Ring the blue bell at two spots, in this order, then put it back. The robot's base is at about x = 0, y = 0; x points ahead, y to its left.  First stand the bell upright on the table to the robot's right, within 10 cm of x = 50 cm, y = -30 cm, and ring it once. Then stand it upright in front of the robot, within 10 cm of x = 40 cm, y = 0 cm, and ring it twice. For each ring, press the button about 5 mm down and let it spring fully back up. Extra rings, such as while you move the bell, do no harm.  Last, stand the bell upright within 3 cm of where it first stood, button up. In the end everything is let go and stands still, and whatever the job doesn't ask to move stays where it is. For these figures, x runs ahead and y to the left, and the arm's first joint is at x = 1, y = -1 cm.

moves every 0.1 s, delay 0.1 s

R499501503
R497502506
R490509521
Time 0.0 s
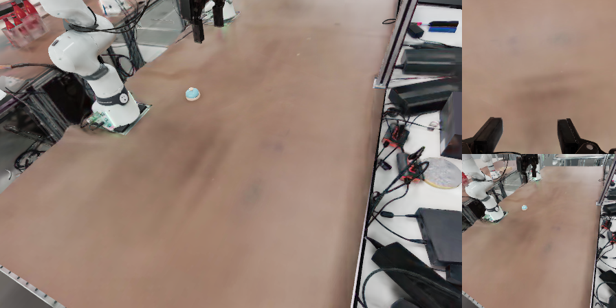C548 R477574411493600501450497414063e377515466

R483514535
R474523555
R467528568499500497500
R461533576499501496500
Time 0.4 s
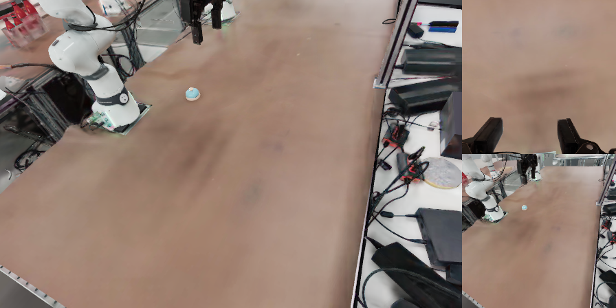C548 R473580422491600502450497413063e370513469

R456537579499501496500
R455541579499501495500
R455544578499501495500
R457547576499501494500
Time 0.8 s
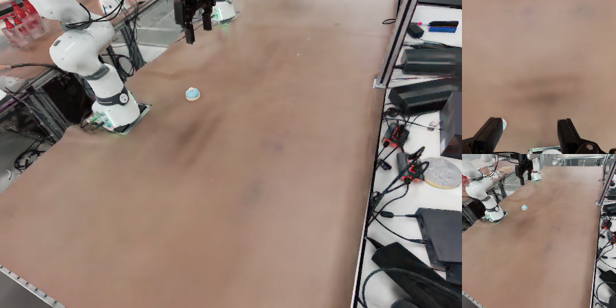C548 R463590445491600501451496413063e355513477

R458548574500502494500
R459549572500502494500
R460550570500502494500
R462552568500502495478
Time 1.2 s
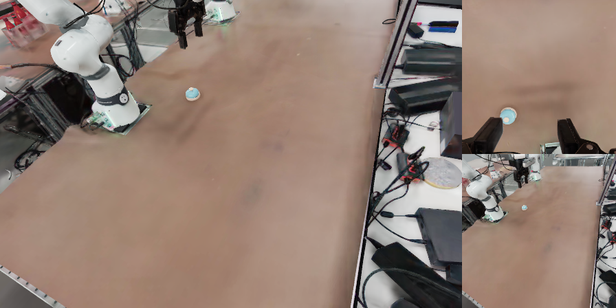C548 R452604467493600501451497413063e340515482

R463553566499502495478
R465556563499502495480
R467558561500502494488
R469561558500501494495
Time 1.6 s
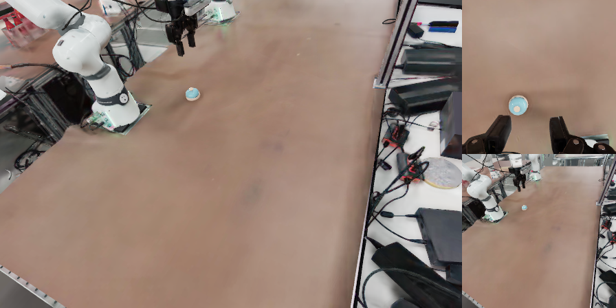C548 R442621487495600500451497413040e330518484

R470563555500501495500
R473567550500502496500
R476570547500502496500
R481570538500502497500
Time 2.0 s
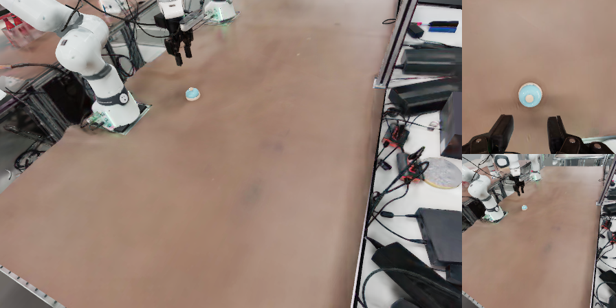C548 R434637501498600500451499413040e328519484

R485571532
R491561522
R495552516
R498536512503502501500
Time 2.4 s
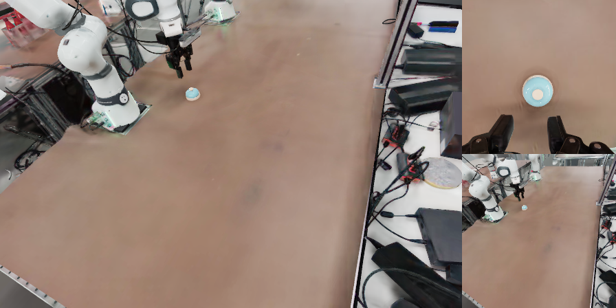C548 R429658509501600498451498413040e338516485

R500523509503502501500
R501513506
R502506504
R503502504
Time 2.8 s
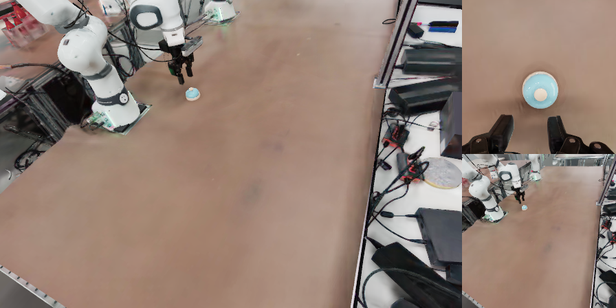C548 R429663510499600499450499413040e347514485

R503500503
R503500503
R502500503
R501500502
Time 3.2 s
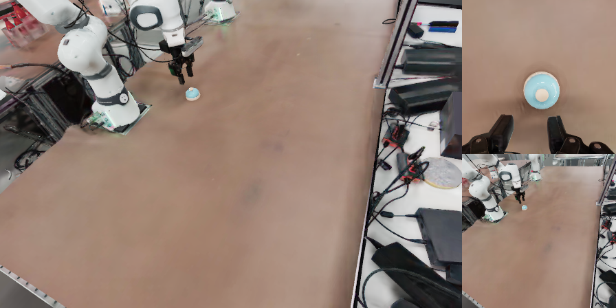C548 R429663511499600500449500414040e348514485

hold
hold
hold
hold
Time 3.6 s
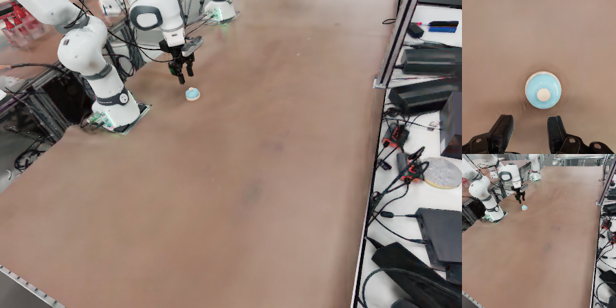C548 R429663511500600500449500414040e348514485

R503500495500500500508
R505500491500500500508
R509501484500499500506
R512501479
R512506479
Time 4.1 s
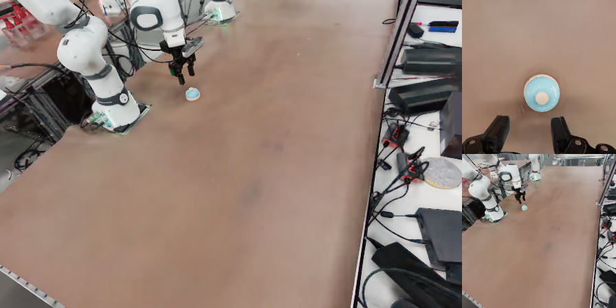C548 R431663509500600501448501415049e349513486

R511511481
R508518487
R505523492499497501500
R503523496499497501500
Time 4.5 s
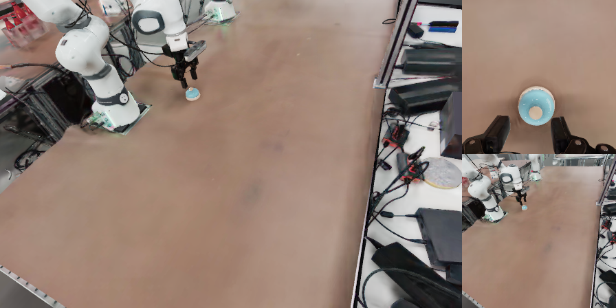C548 R433666505501600501448501415049e354513486

R502521497
R499514498
R498507498
R499502499
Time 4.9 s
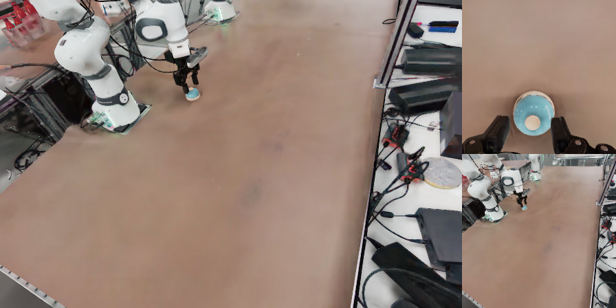C548 R433672504500600501448501414049e362513485

hold
R501499498
R501499498
R501499498
R501499498
R501499498
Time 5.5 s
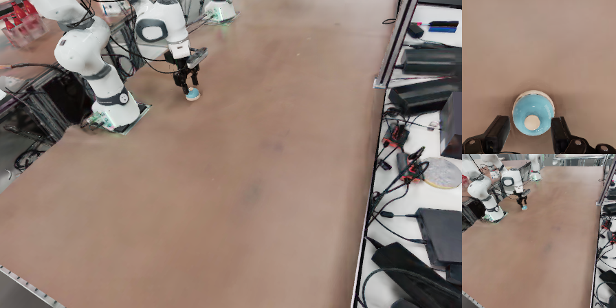C548 R433672504500600500449500414049e363513485

R501499498
R501499498
R500499498
hold
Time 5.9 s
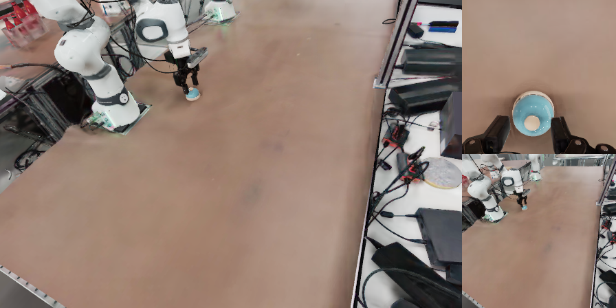C548 R433672504500600500450500414049e363513485

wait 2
R500499499500500500460
R500498499500500500460
R500498499500500500460
R500498499500500500461
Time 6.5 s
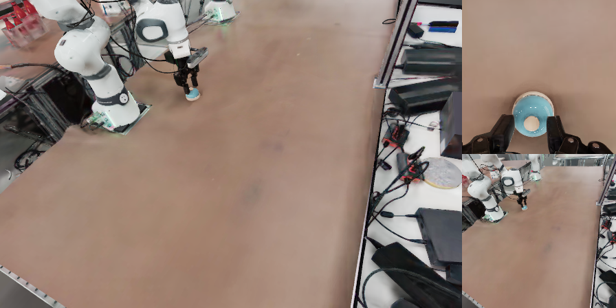C548 R433672504500600500449500414031e363513485

R499499500500500500469
R498500500500500500476
R498496500500500501480
R498492500500500501480
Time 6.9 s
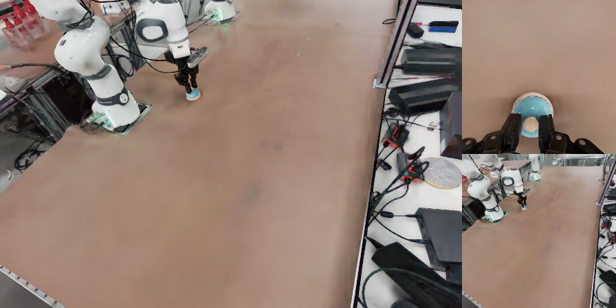C548 R434672504501600500449500414020e362513485

R498484496500500501480
R498477492
R500473477
R500471465
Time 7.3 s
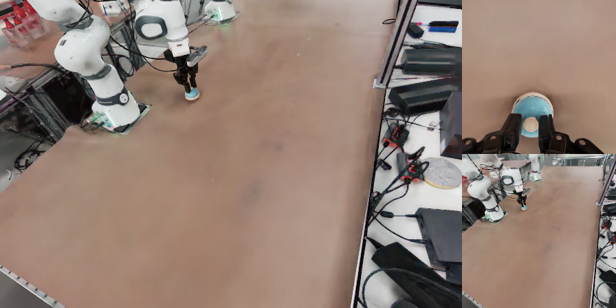C548 R434668500499600499449499414020e357513485

R500478445
R498485429
R498493415
R497498409
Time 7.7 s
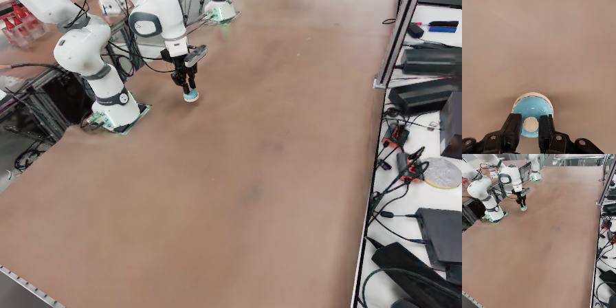C548 R435662482501600500448500414020e349513484

R498501408
R499502410
R501503411
R505504412
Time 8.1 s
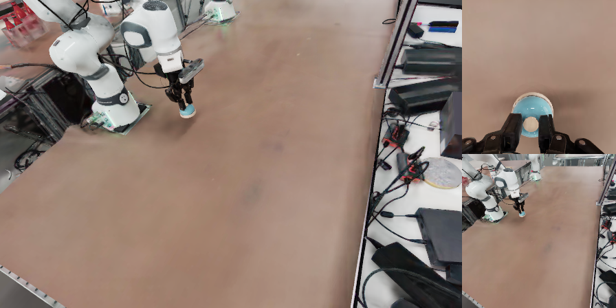C548 R435661458501600499448500415020e350513482

R507505411
R509507409
R509509408501498501490
R509510407501498502490
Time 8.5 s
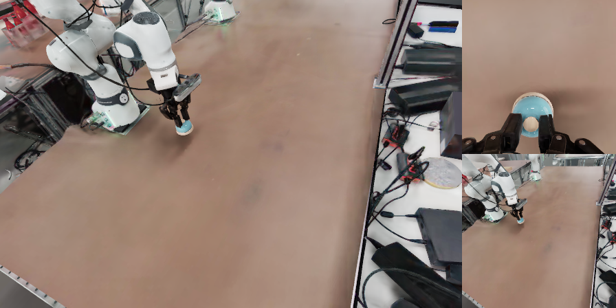C548 R435659432502600499448500415020e357512476

R509511406501497502490
R509512405501497502490
R509512405501497503490
R508512406502498503490
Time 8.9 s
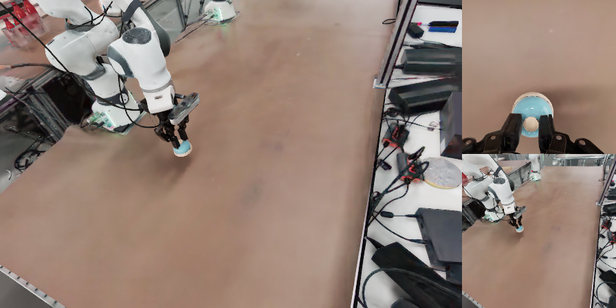C548 R436659405503600499448500415020e368513466

R509515407502498503490
R511519407502498502490
R511525415503499502490
R512529423503499501490
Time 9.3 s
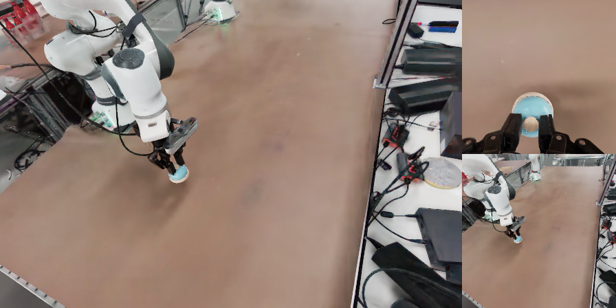C548 R437660375501600498449498414020e379519452

R512532441503499501490
R511532456503498501490
R510529475503498500490
R510525488503498500490
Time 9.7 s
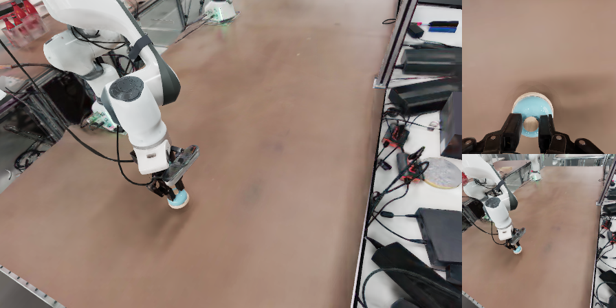C548 R438665361500600498449498414020e387524442

R509520496
R508517499
R508514500
R508513500
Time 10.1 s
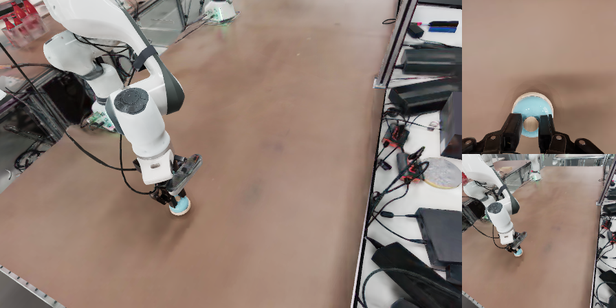C548 R438670358499600499449498414020e390527439

R508512500
R508511500
R508510501
R508509501
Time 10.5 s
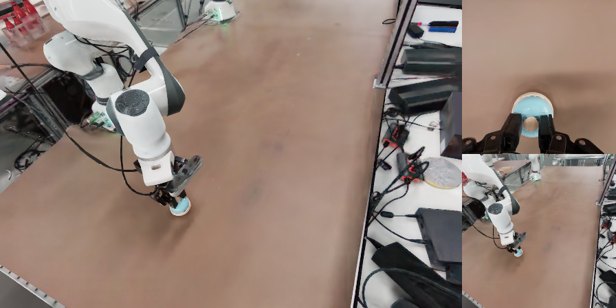C548 R438670358499600499449499414020e390528438

R507509500
R505507499
R502504498
R500502498
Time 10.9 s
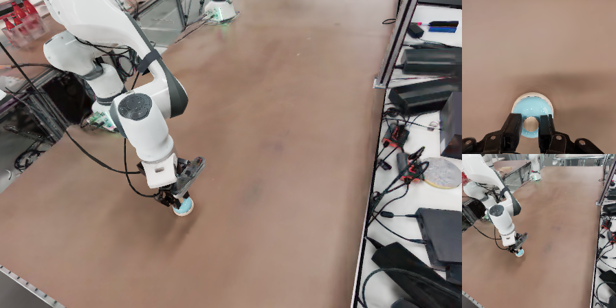C548 R440672359500600501450501413020e391529437

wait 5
R499501501
R499501501
R499501501
R499501501
R499501501500501500514
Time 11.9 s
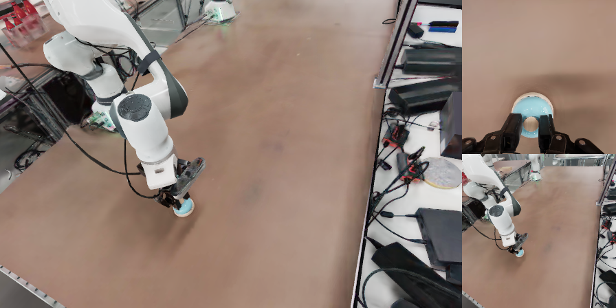C548 R440672358500600501450501413020e392529437

R499501501500501500514
R499495501500501500514
R499487501500500500508
R500479501
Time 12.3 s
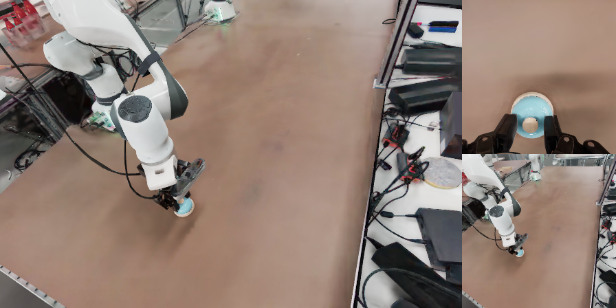C548 R440673358500600501450501413033e392529437

R501472500
R500473500500500500466
R499476501500500500466
R498487503501500501469
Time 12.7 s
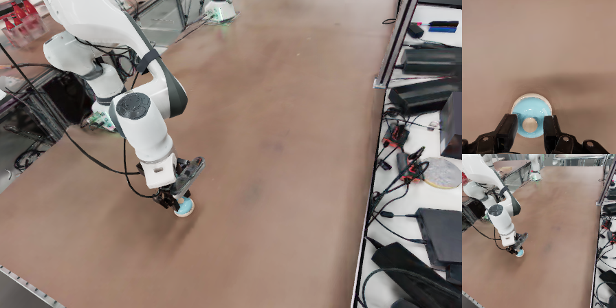C548 R441670357501600499450500413023e391529437

R497498504501500501477
R496503504501500501484
R497506504501500501491
R498506502
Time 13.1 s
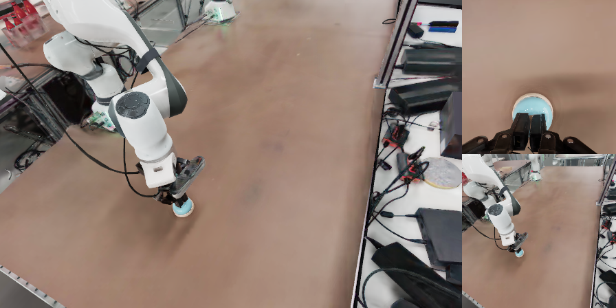C548 R440671358501600500450500413000e391529437

R499507502
R499508502
R499509502
R499501502
R499492502
R499486502
R498481502
R498480502501500501540
R498480502501500501540
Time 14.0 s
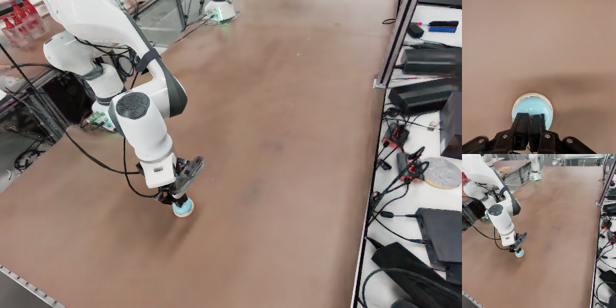C548 R440671358501600500450500413001e391529437

R498485503501500501539
R497491503501500501532
R497497503501500501524
R497502503501500501518
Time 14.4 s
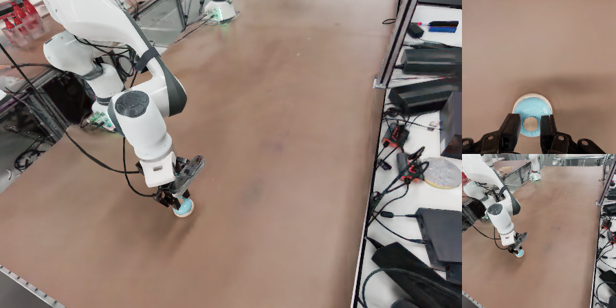C548 R441670358501600500450500413030e391529437

R497504503501500501511
R499505502
R500501500
R501497499
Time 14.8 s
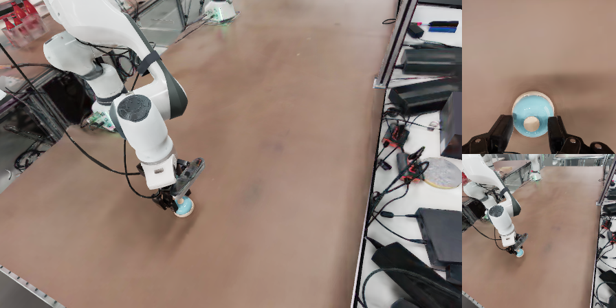C548 R440673359500600501450500413041e391529437

R502494499
R502492499
R502492499
R502492499
R501493500
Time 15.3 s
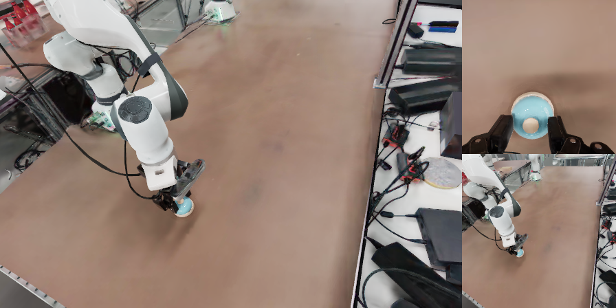C548 R440673358500600500450500413041e392530436

R500495501
R499497502
R499499503
R498500503
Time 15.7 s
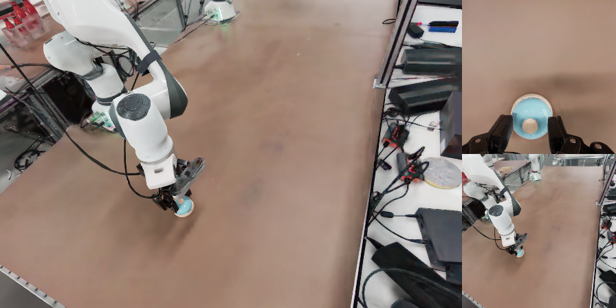C548 R440672357501600499450500413041e391529437

R498501504
R498500503
R499500503
hold
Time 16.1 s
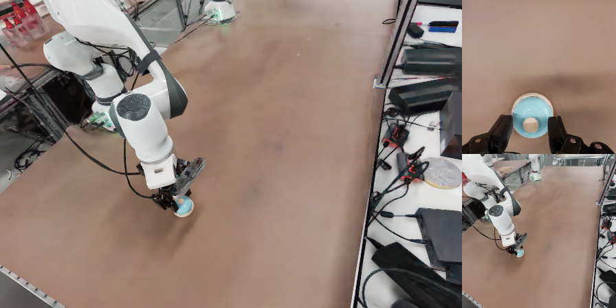C548 R440672358500600500450500413041e391529437

hold
hold
hold
R500500500500500500460
R500500500500500500460
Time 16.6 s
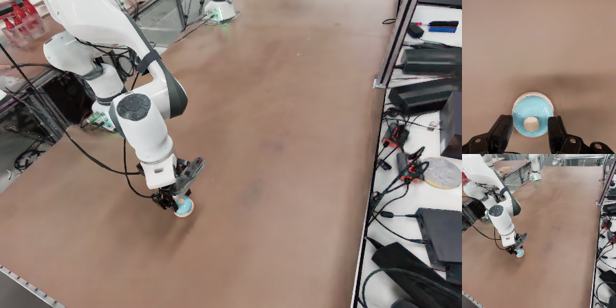C548 R440672358500600500450501413039e391529437

R500500500500500500461
R500500500500500500468
R500496500500500500476
R500492501500500500480
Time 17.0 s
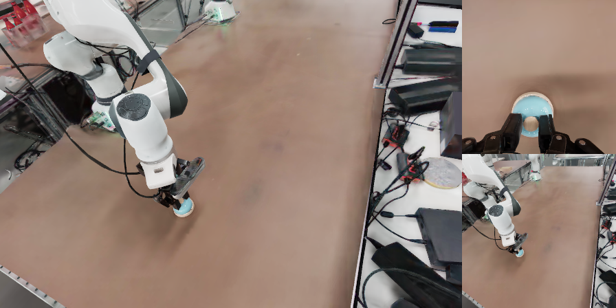C548 R440672358500600500450501413020e391529437

R500484505500500500480
R501477509500500500480
R503473526
R504472541
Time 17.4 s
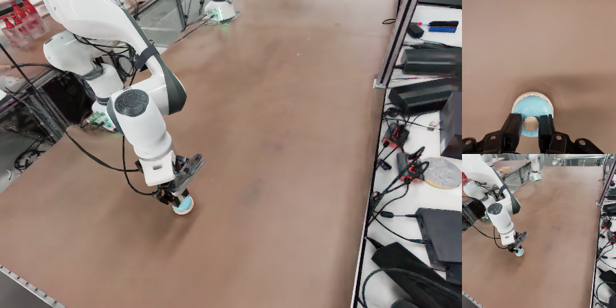C548 R441667360501600501450502413020e389526440

R506479563
R506485578
R506491588
R506494590497501501490
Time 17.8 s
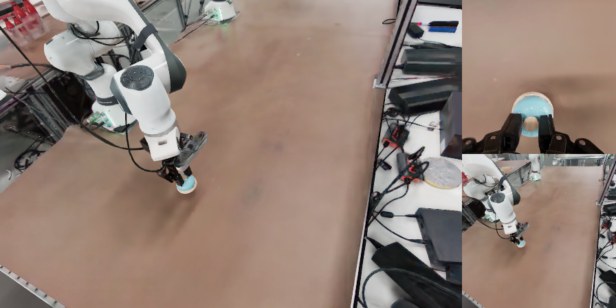C548 R443663381500600504450504413020e384520450

R506496589496501500490
R507496587495501500490
R507499585495501499490
R509501584495501499490
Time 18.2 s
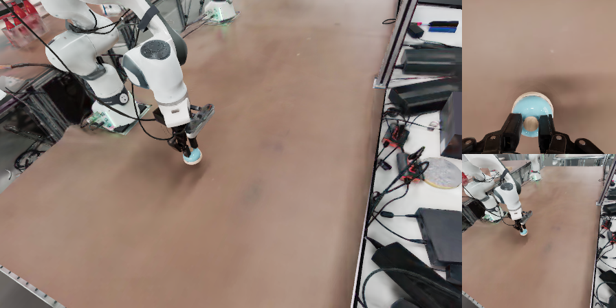C548 R446663409498600504450503413020e378516460

R509506576495501498490
R509510568495501498490
R508513549496501498490
R507514533496501498490
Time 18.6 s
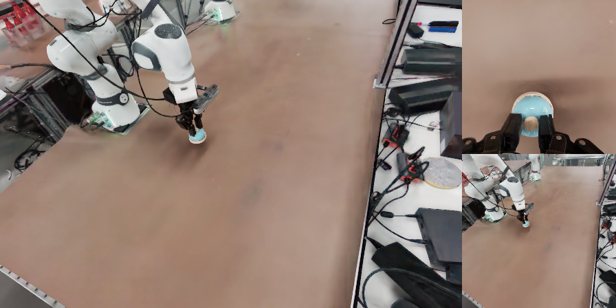C548 R447666433498600503450502413020e374514467

R507513515497501498490
R507512503497501497490
R508511497497501498490
R509511496497501498490
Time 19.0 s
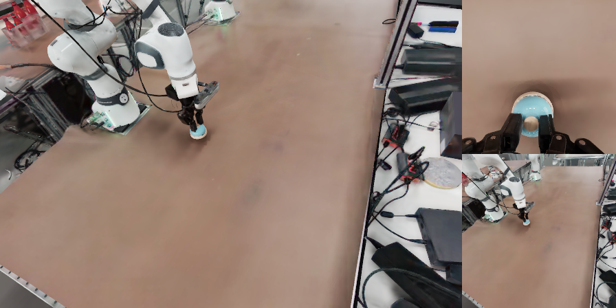C548 R446669438499600502450501413020e375514468

R510510495498501498490
R510509495498501498490
R510508495
R510506495
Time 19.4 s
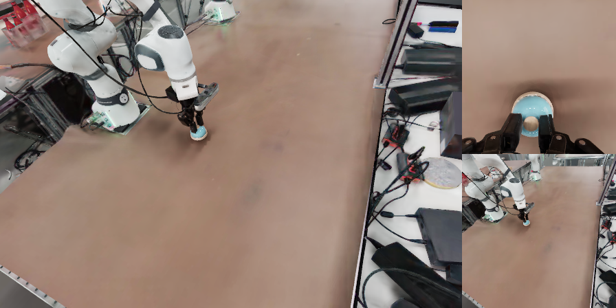C548 R446671438499600502450501413020e376514468

R510505495
R510504495
R510504495
R509504496
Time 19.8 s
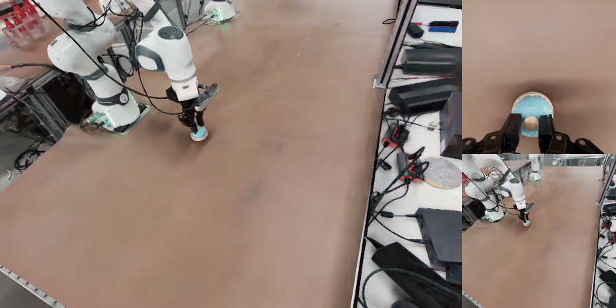C548 R447671438500600502450501414020e377514467

R507503497
R505501498
R504500499
R502499499
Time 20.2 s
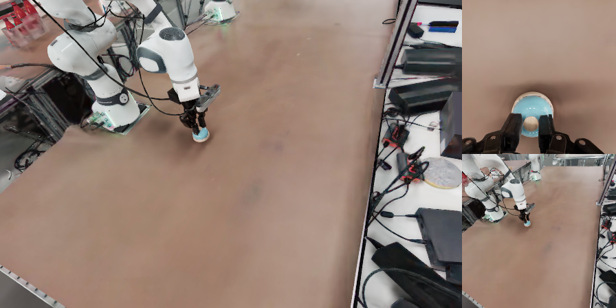C548 R448672437501600501449501414020e378515466

R500500500
hold
hold
hold
R499499501500500501514
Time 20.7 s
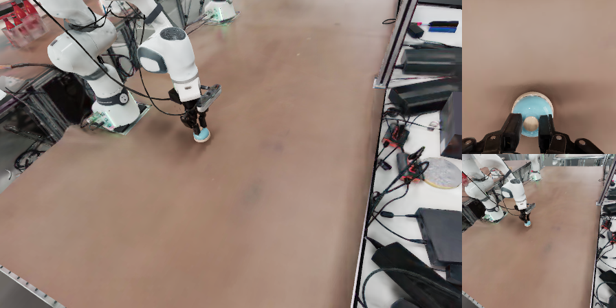C548 R449672437501600501449501414020e378515466

R499499501500500501513
R499494501500500501513
R499489501500500501508
R499483500
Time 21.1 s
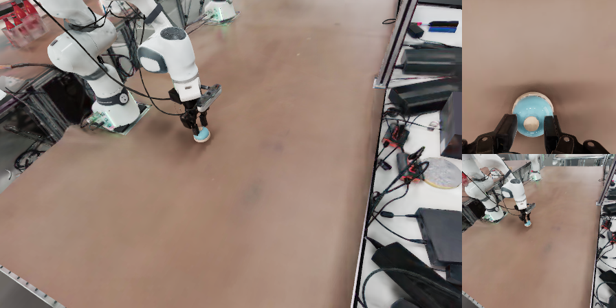C548 R449672437500600500449500414033e378515467

R498478500
R497480500500500500467
R496484501500500500467
R495496502500500500469
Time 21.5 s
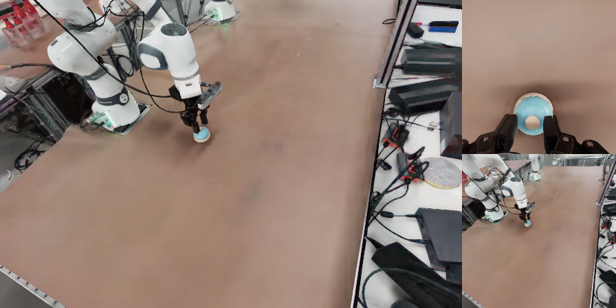C548 R450668436501600500449500414023e377514467

R494507502500500501477
R494512503500500501484
R495514502500500501491
R497514501
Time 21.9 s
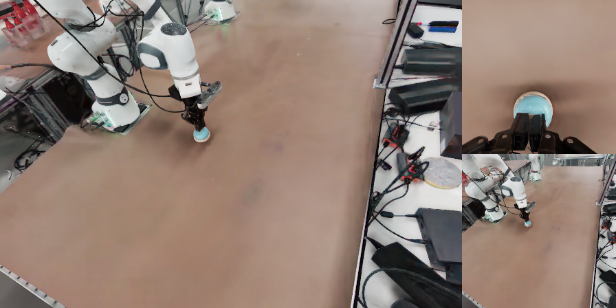C548 R449669436500600500450500414000e376514467

R498513501
R498511501
R498510501
R498501501
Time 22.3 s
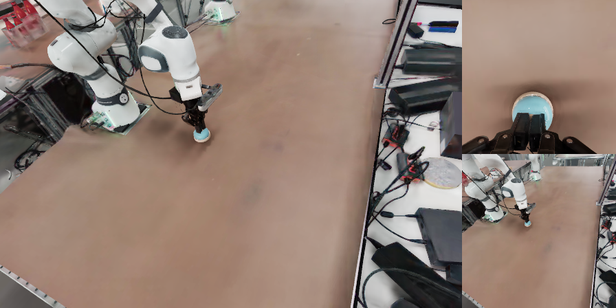C548 R449671437499600500450500414000e378515467

R497493501
R497487501
R497481501
R497481501
R496483502
R496495502
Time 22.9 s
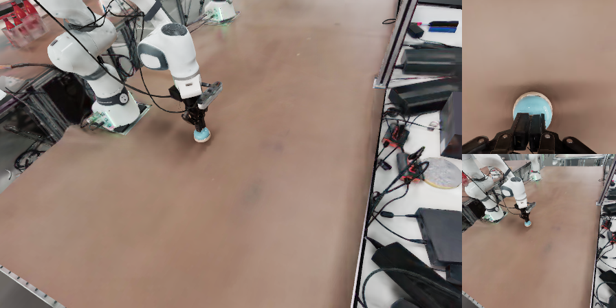C548 R450669436500600499450500414000e377514467

R495506503
R495511503
R495514503
R497514502
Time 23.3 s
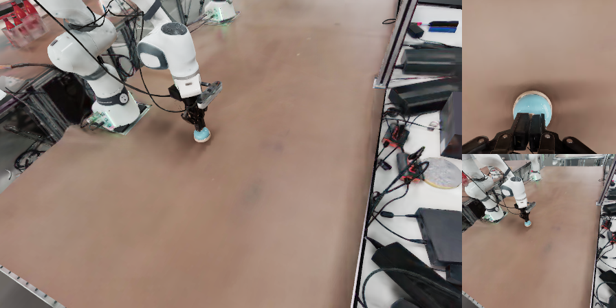C548 R449670437499600500450499414000e377514467

R498513501
R498511501
R498510501
R498501501
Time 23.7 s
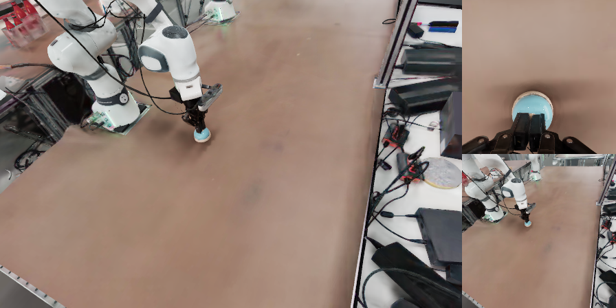C548 R449671437499600500450500414000e378515467

R497493501
R497487501
R497481501
R496481501501500500540
R496483502501500500540
R496491502501500500539
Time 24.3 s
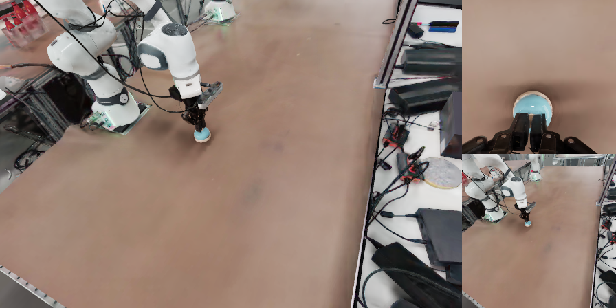C548 R450668436500600499450499414009e377514467

R495499502501500500532
R495506503501500500525
R495511503501500500518
R495513503501500500511
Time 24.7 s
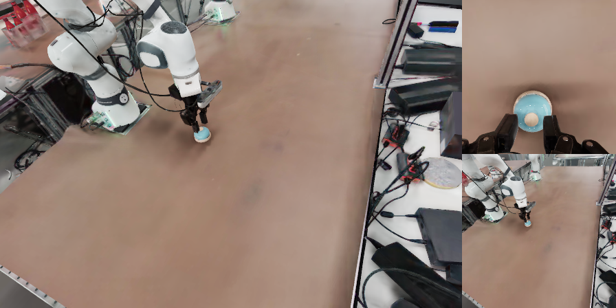C548 R449669436499600500450499414037e376514467

R497514502
R498510501
R499506500
R499503500
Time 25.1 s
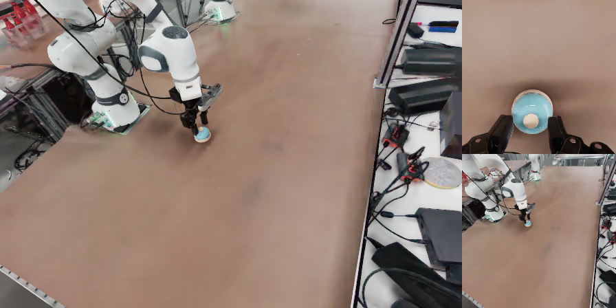C548 R449672437499600500450500414041e378515466

hold
hold
hold
hold
R498500500500500499460
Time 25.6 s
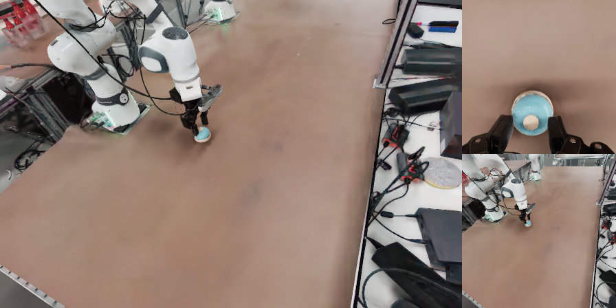C548 R449672437499600500449500414041e379515466

R498500501500500499460
R499499501500500500461
R500499501501500500469
R500494501501500500476
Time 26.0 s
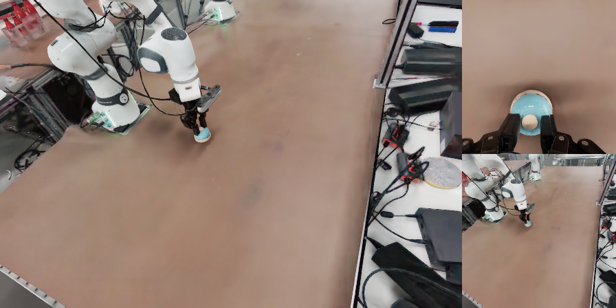C548 R449672437500600500449500414020e379515466

R500491501501500500480
R499483505500499500480
R498475509500499500480
R493469524
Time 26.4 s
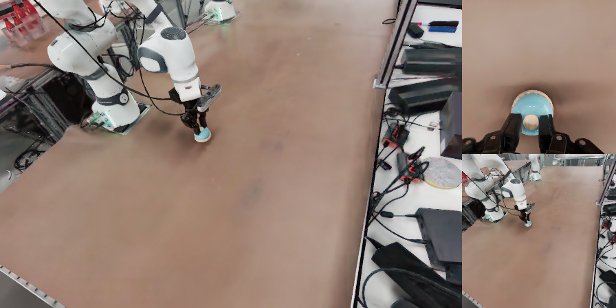C548 R449671437501600500449500414020e377514467

R488467537
R483472556
R479478569
R475485577
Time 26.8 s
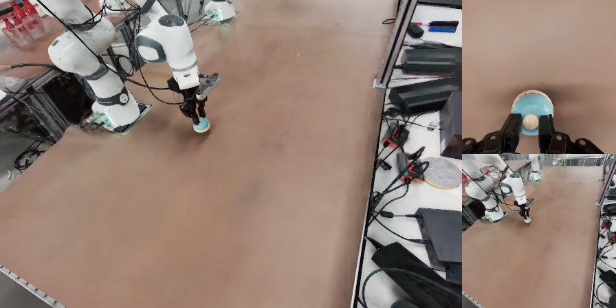C548 R448665447501600501451501413020e370513472

R473489580
R473491579
R474491577
R475495575
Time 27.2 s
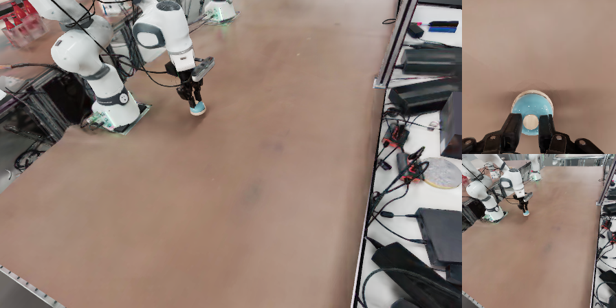C548 R442664474501600501451502413020e359512479

R476498574
R477504568
R480509562
R485513546
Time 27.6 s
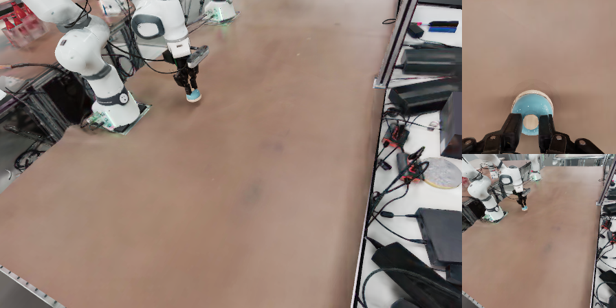C548 R436665493500600501451501413020e354513482

R491515534
R495517520
R498517512
R499515507
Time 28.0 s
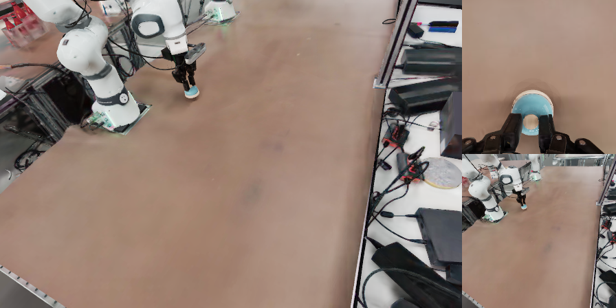C548 R432668503501600500451501413020e356513484

R500512505
R501509504
R502507503
R502504502
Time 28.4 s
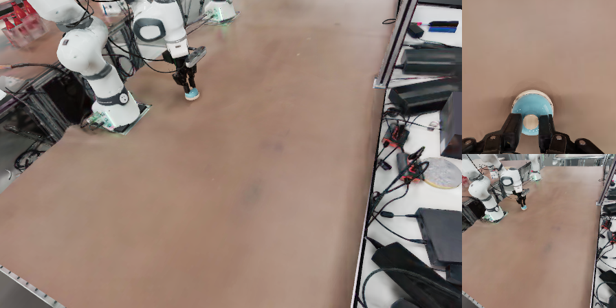C548 R432671504501600501451501413020e361513484

R502503502
R503502501
R503501501
R503501501
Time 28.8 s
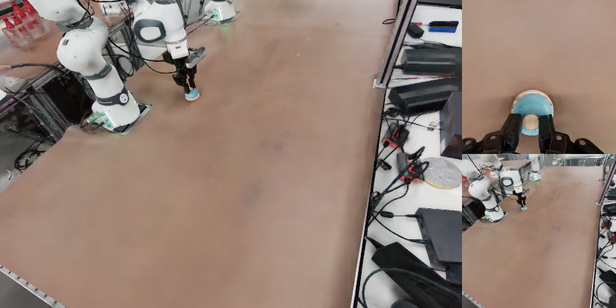C548 R432672504501600501450501413020e362513484

R503501501
R503500501
R503500501
hold
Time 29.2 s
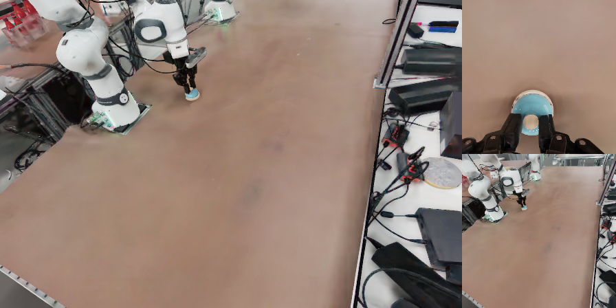C548 R432672504501600500450500414020e362513484

hold
hold
hold
hold
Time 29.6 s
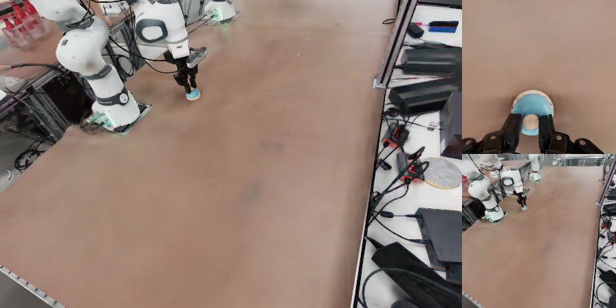C548 R433672504500600500450500414020e363513484

hold
R499499499500500500540
R499499499500500500540
R499492499500500500540
R499485499500500500536
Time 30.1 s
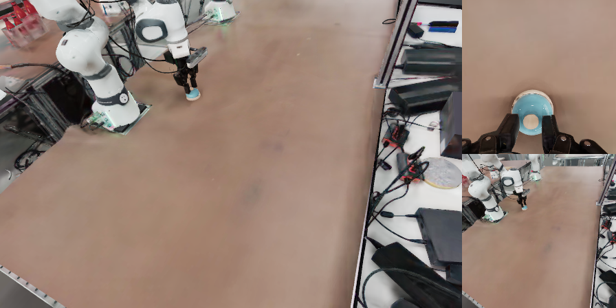C548 R433672504500600500450500414030e362513484

R498470499500500500529
R498456499500500500522
R498446500501500500515
R498440502501499499508
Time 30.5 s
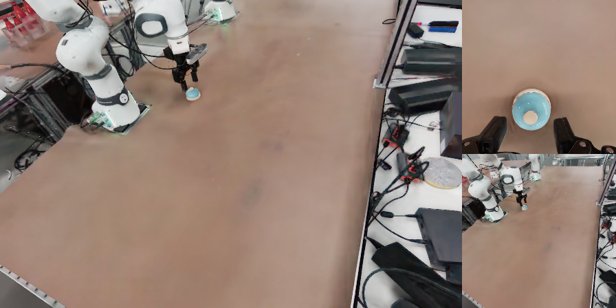C548 R433666503499600499449498414058e356513484

R496447503
R495455504502498498500
R493471505503498499500
R493484505503498500500
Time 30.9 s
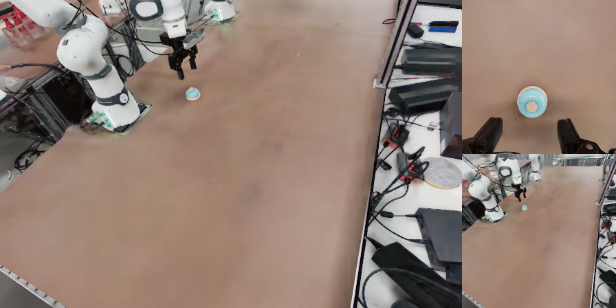C548 R434652503500600497448498414063e339515484

R493493506504498500500
R493498506504498501500
R493499507504499501500
R493499507504499501500
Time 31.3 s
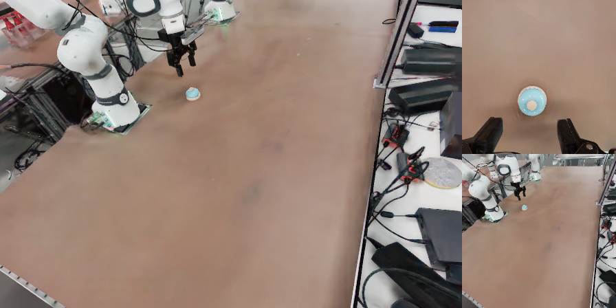C548 R434650503501600497449498414063e335516483

R494499506503499501500
R495499503
R497499501
hold
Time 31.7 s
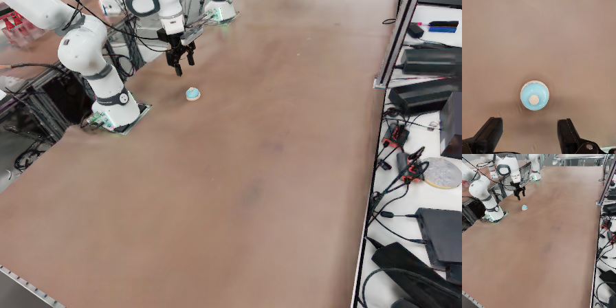C548 R433650504500600500449500414063e334516482

hold
hold
hold
hold
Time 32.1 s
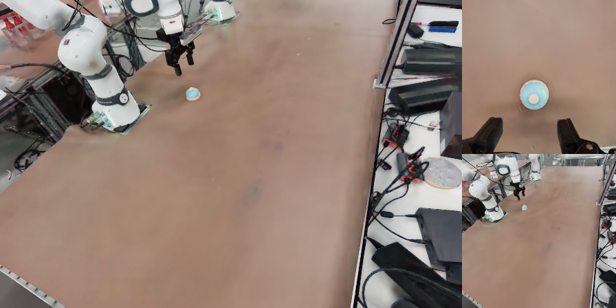C548 R432649504500600500449500414063e333517482

hold
hold
hold
hold
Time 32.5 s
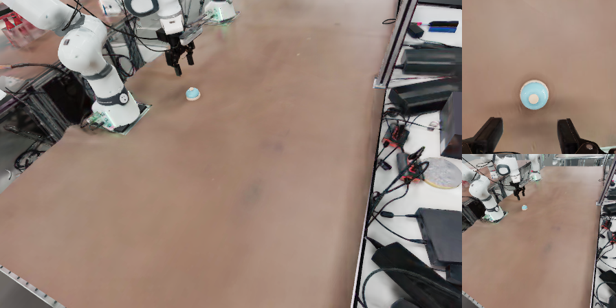C548 R432649504500600500449500414063e333517482

hold
hold
hold
hold
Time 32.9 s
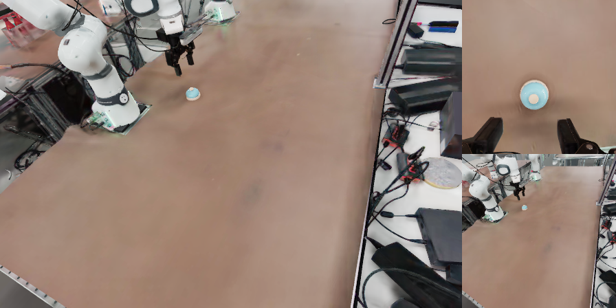C548 R432649504500600500449500414063e333517482

hold
hold
hold
hold
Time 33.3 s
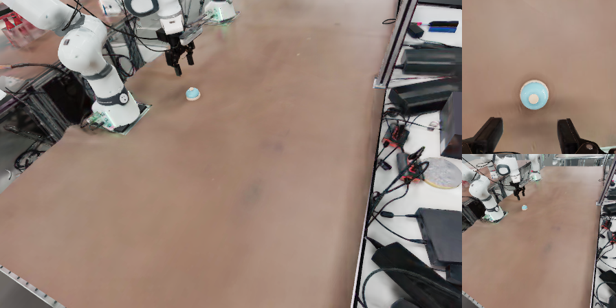C548 R432649504500600500449500414063e333517482

done
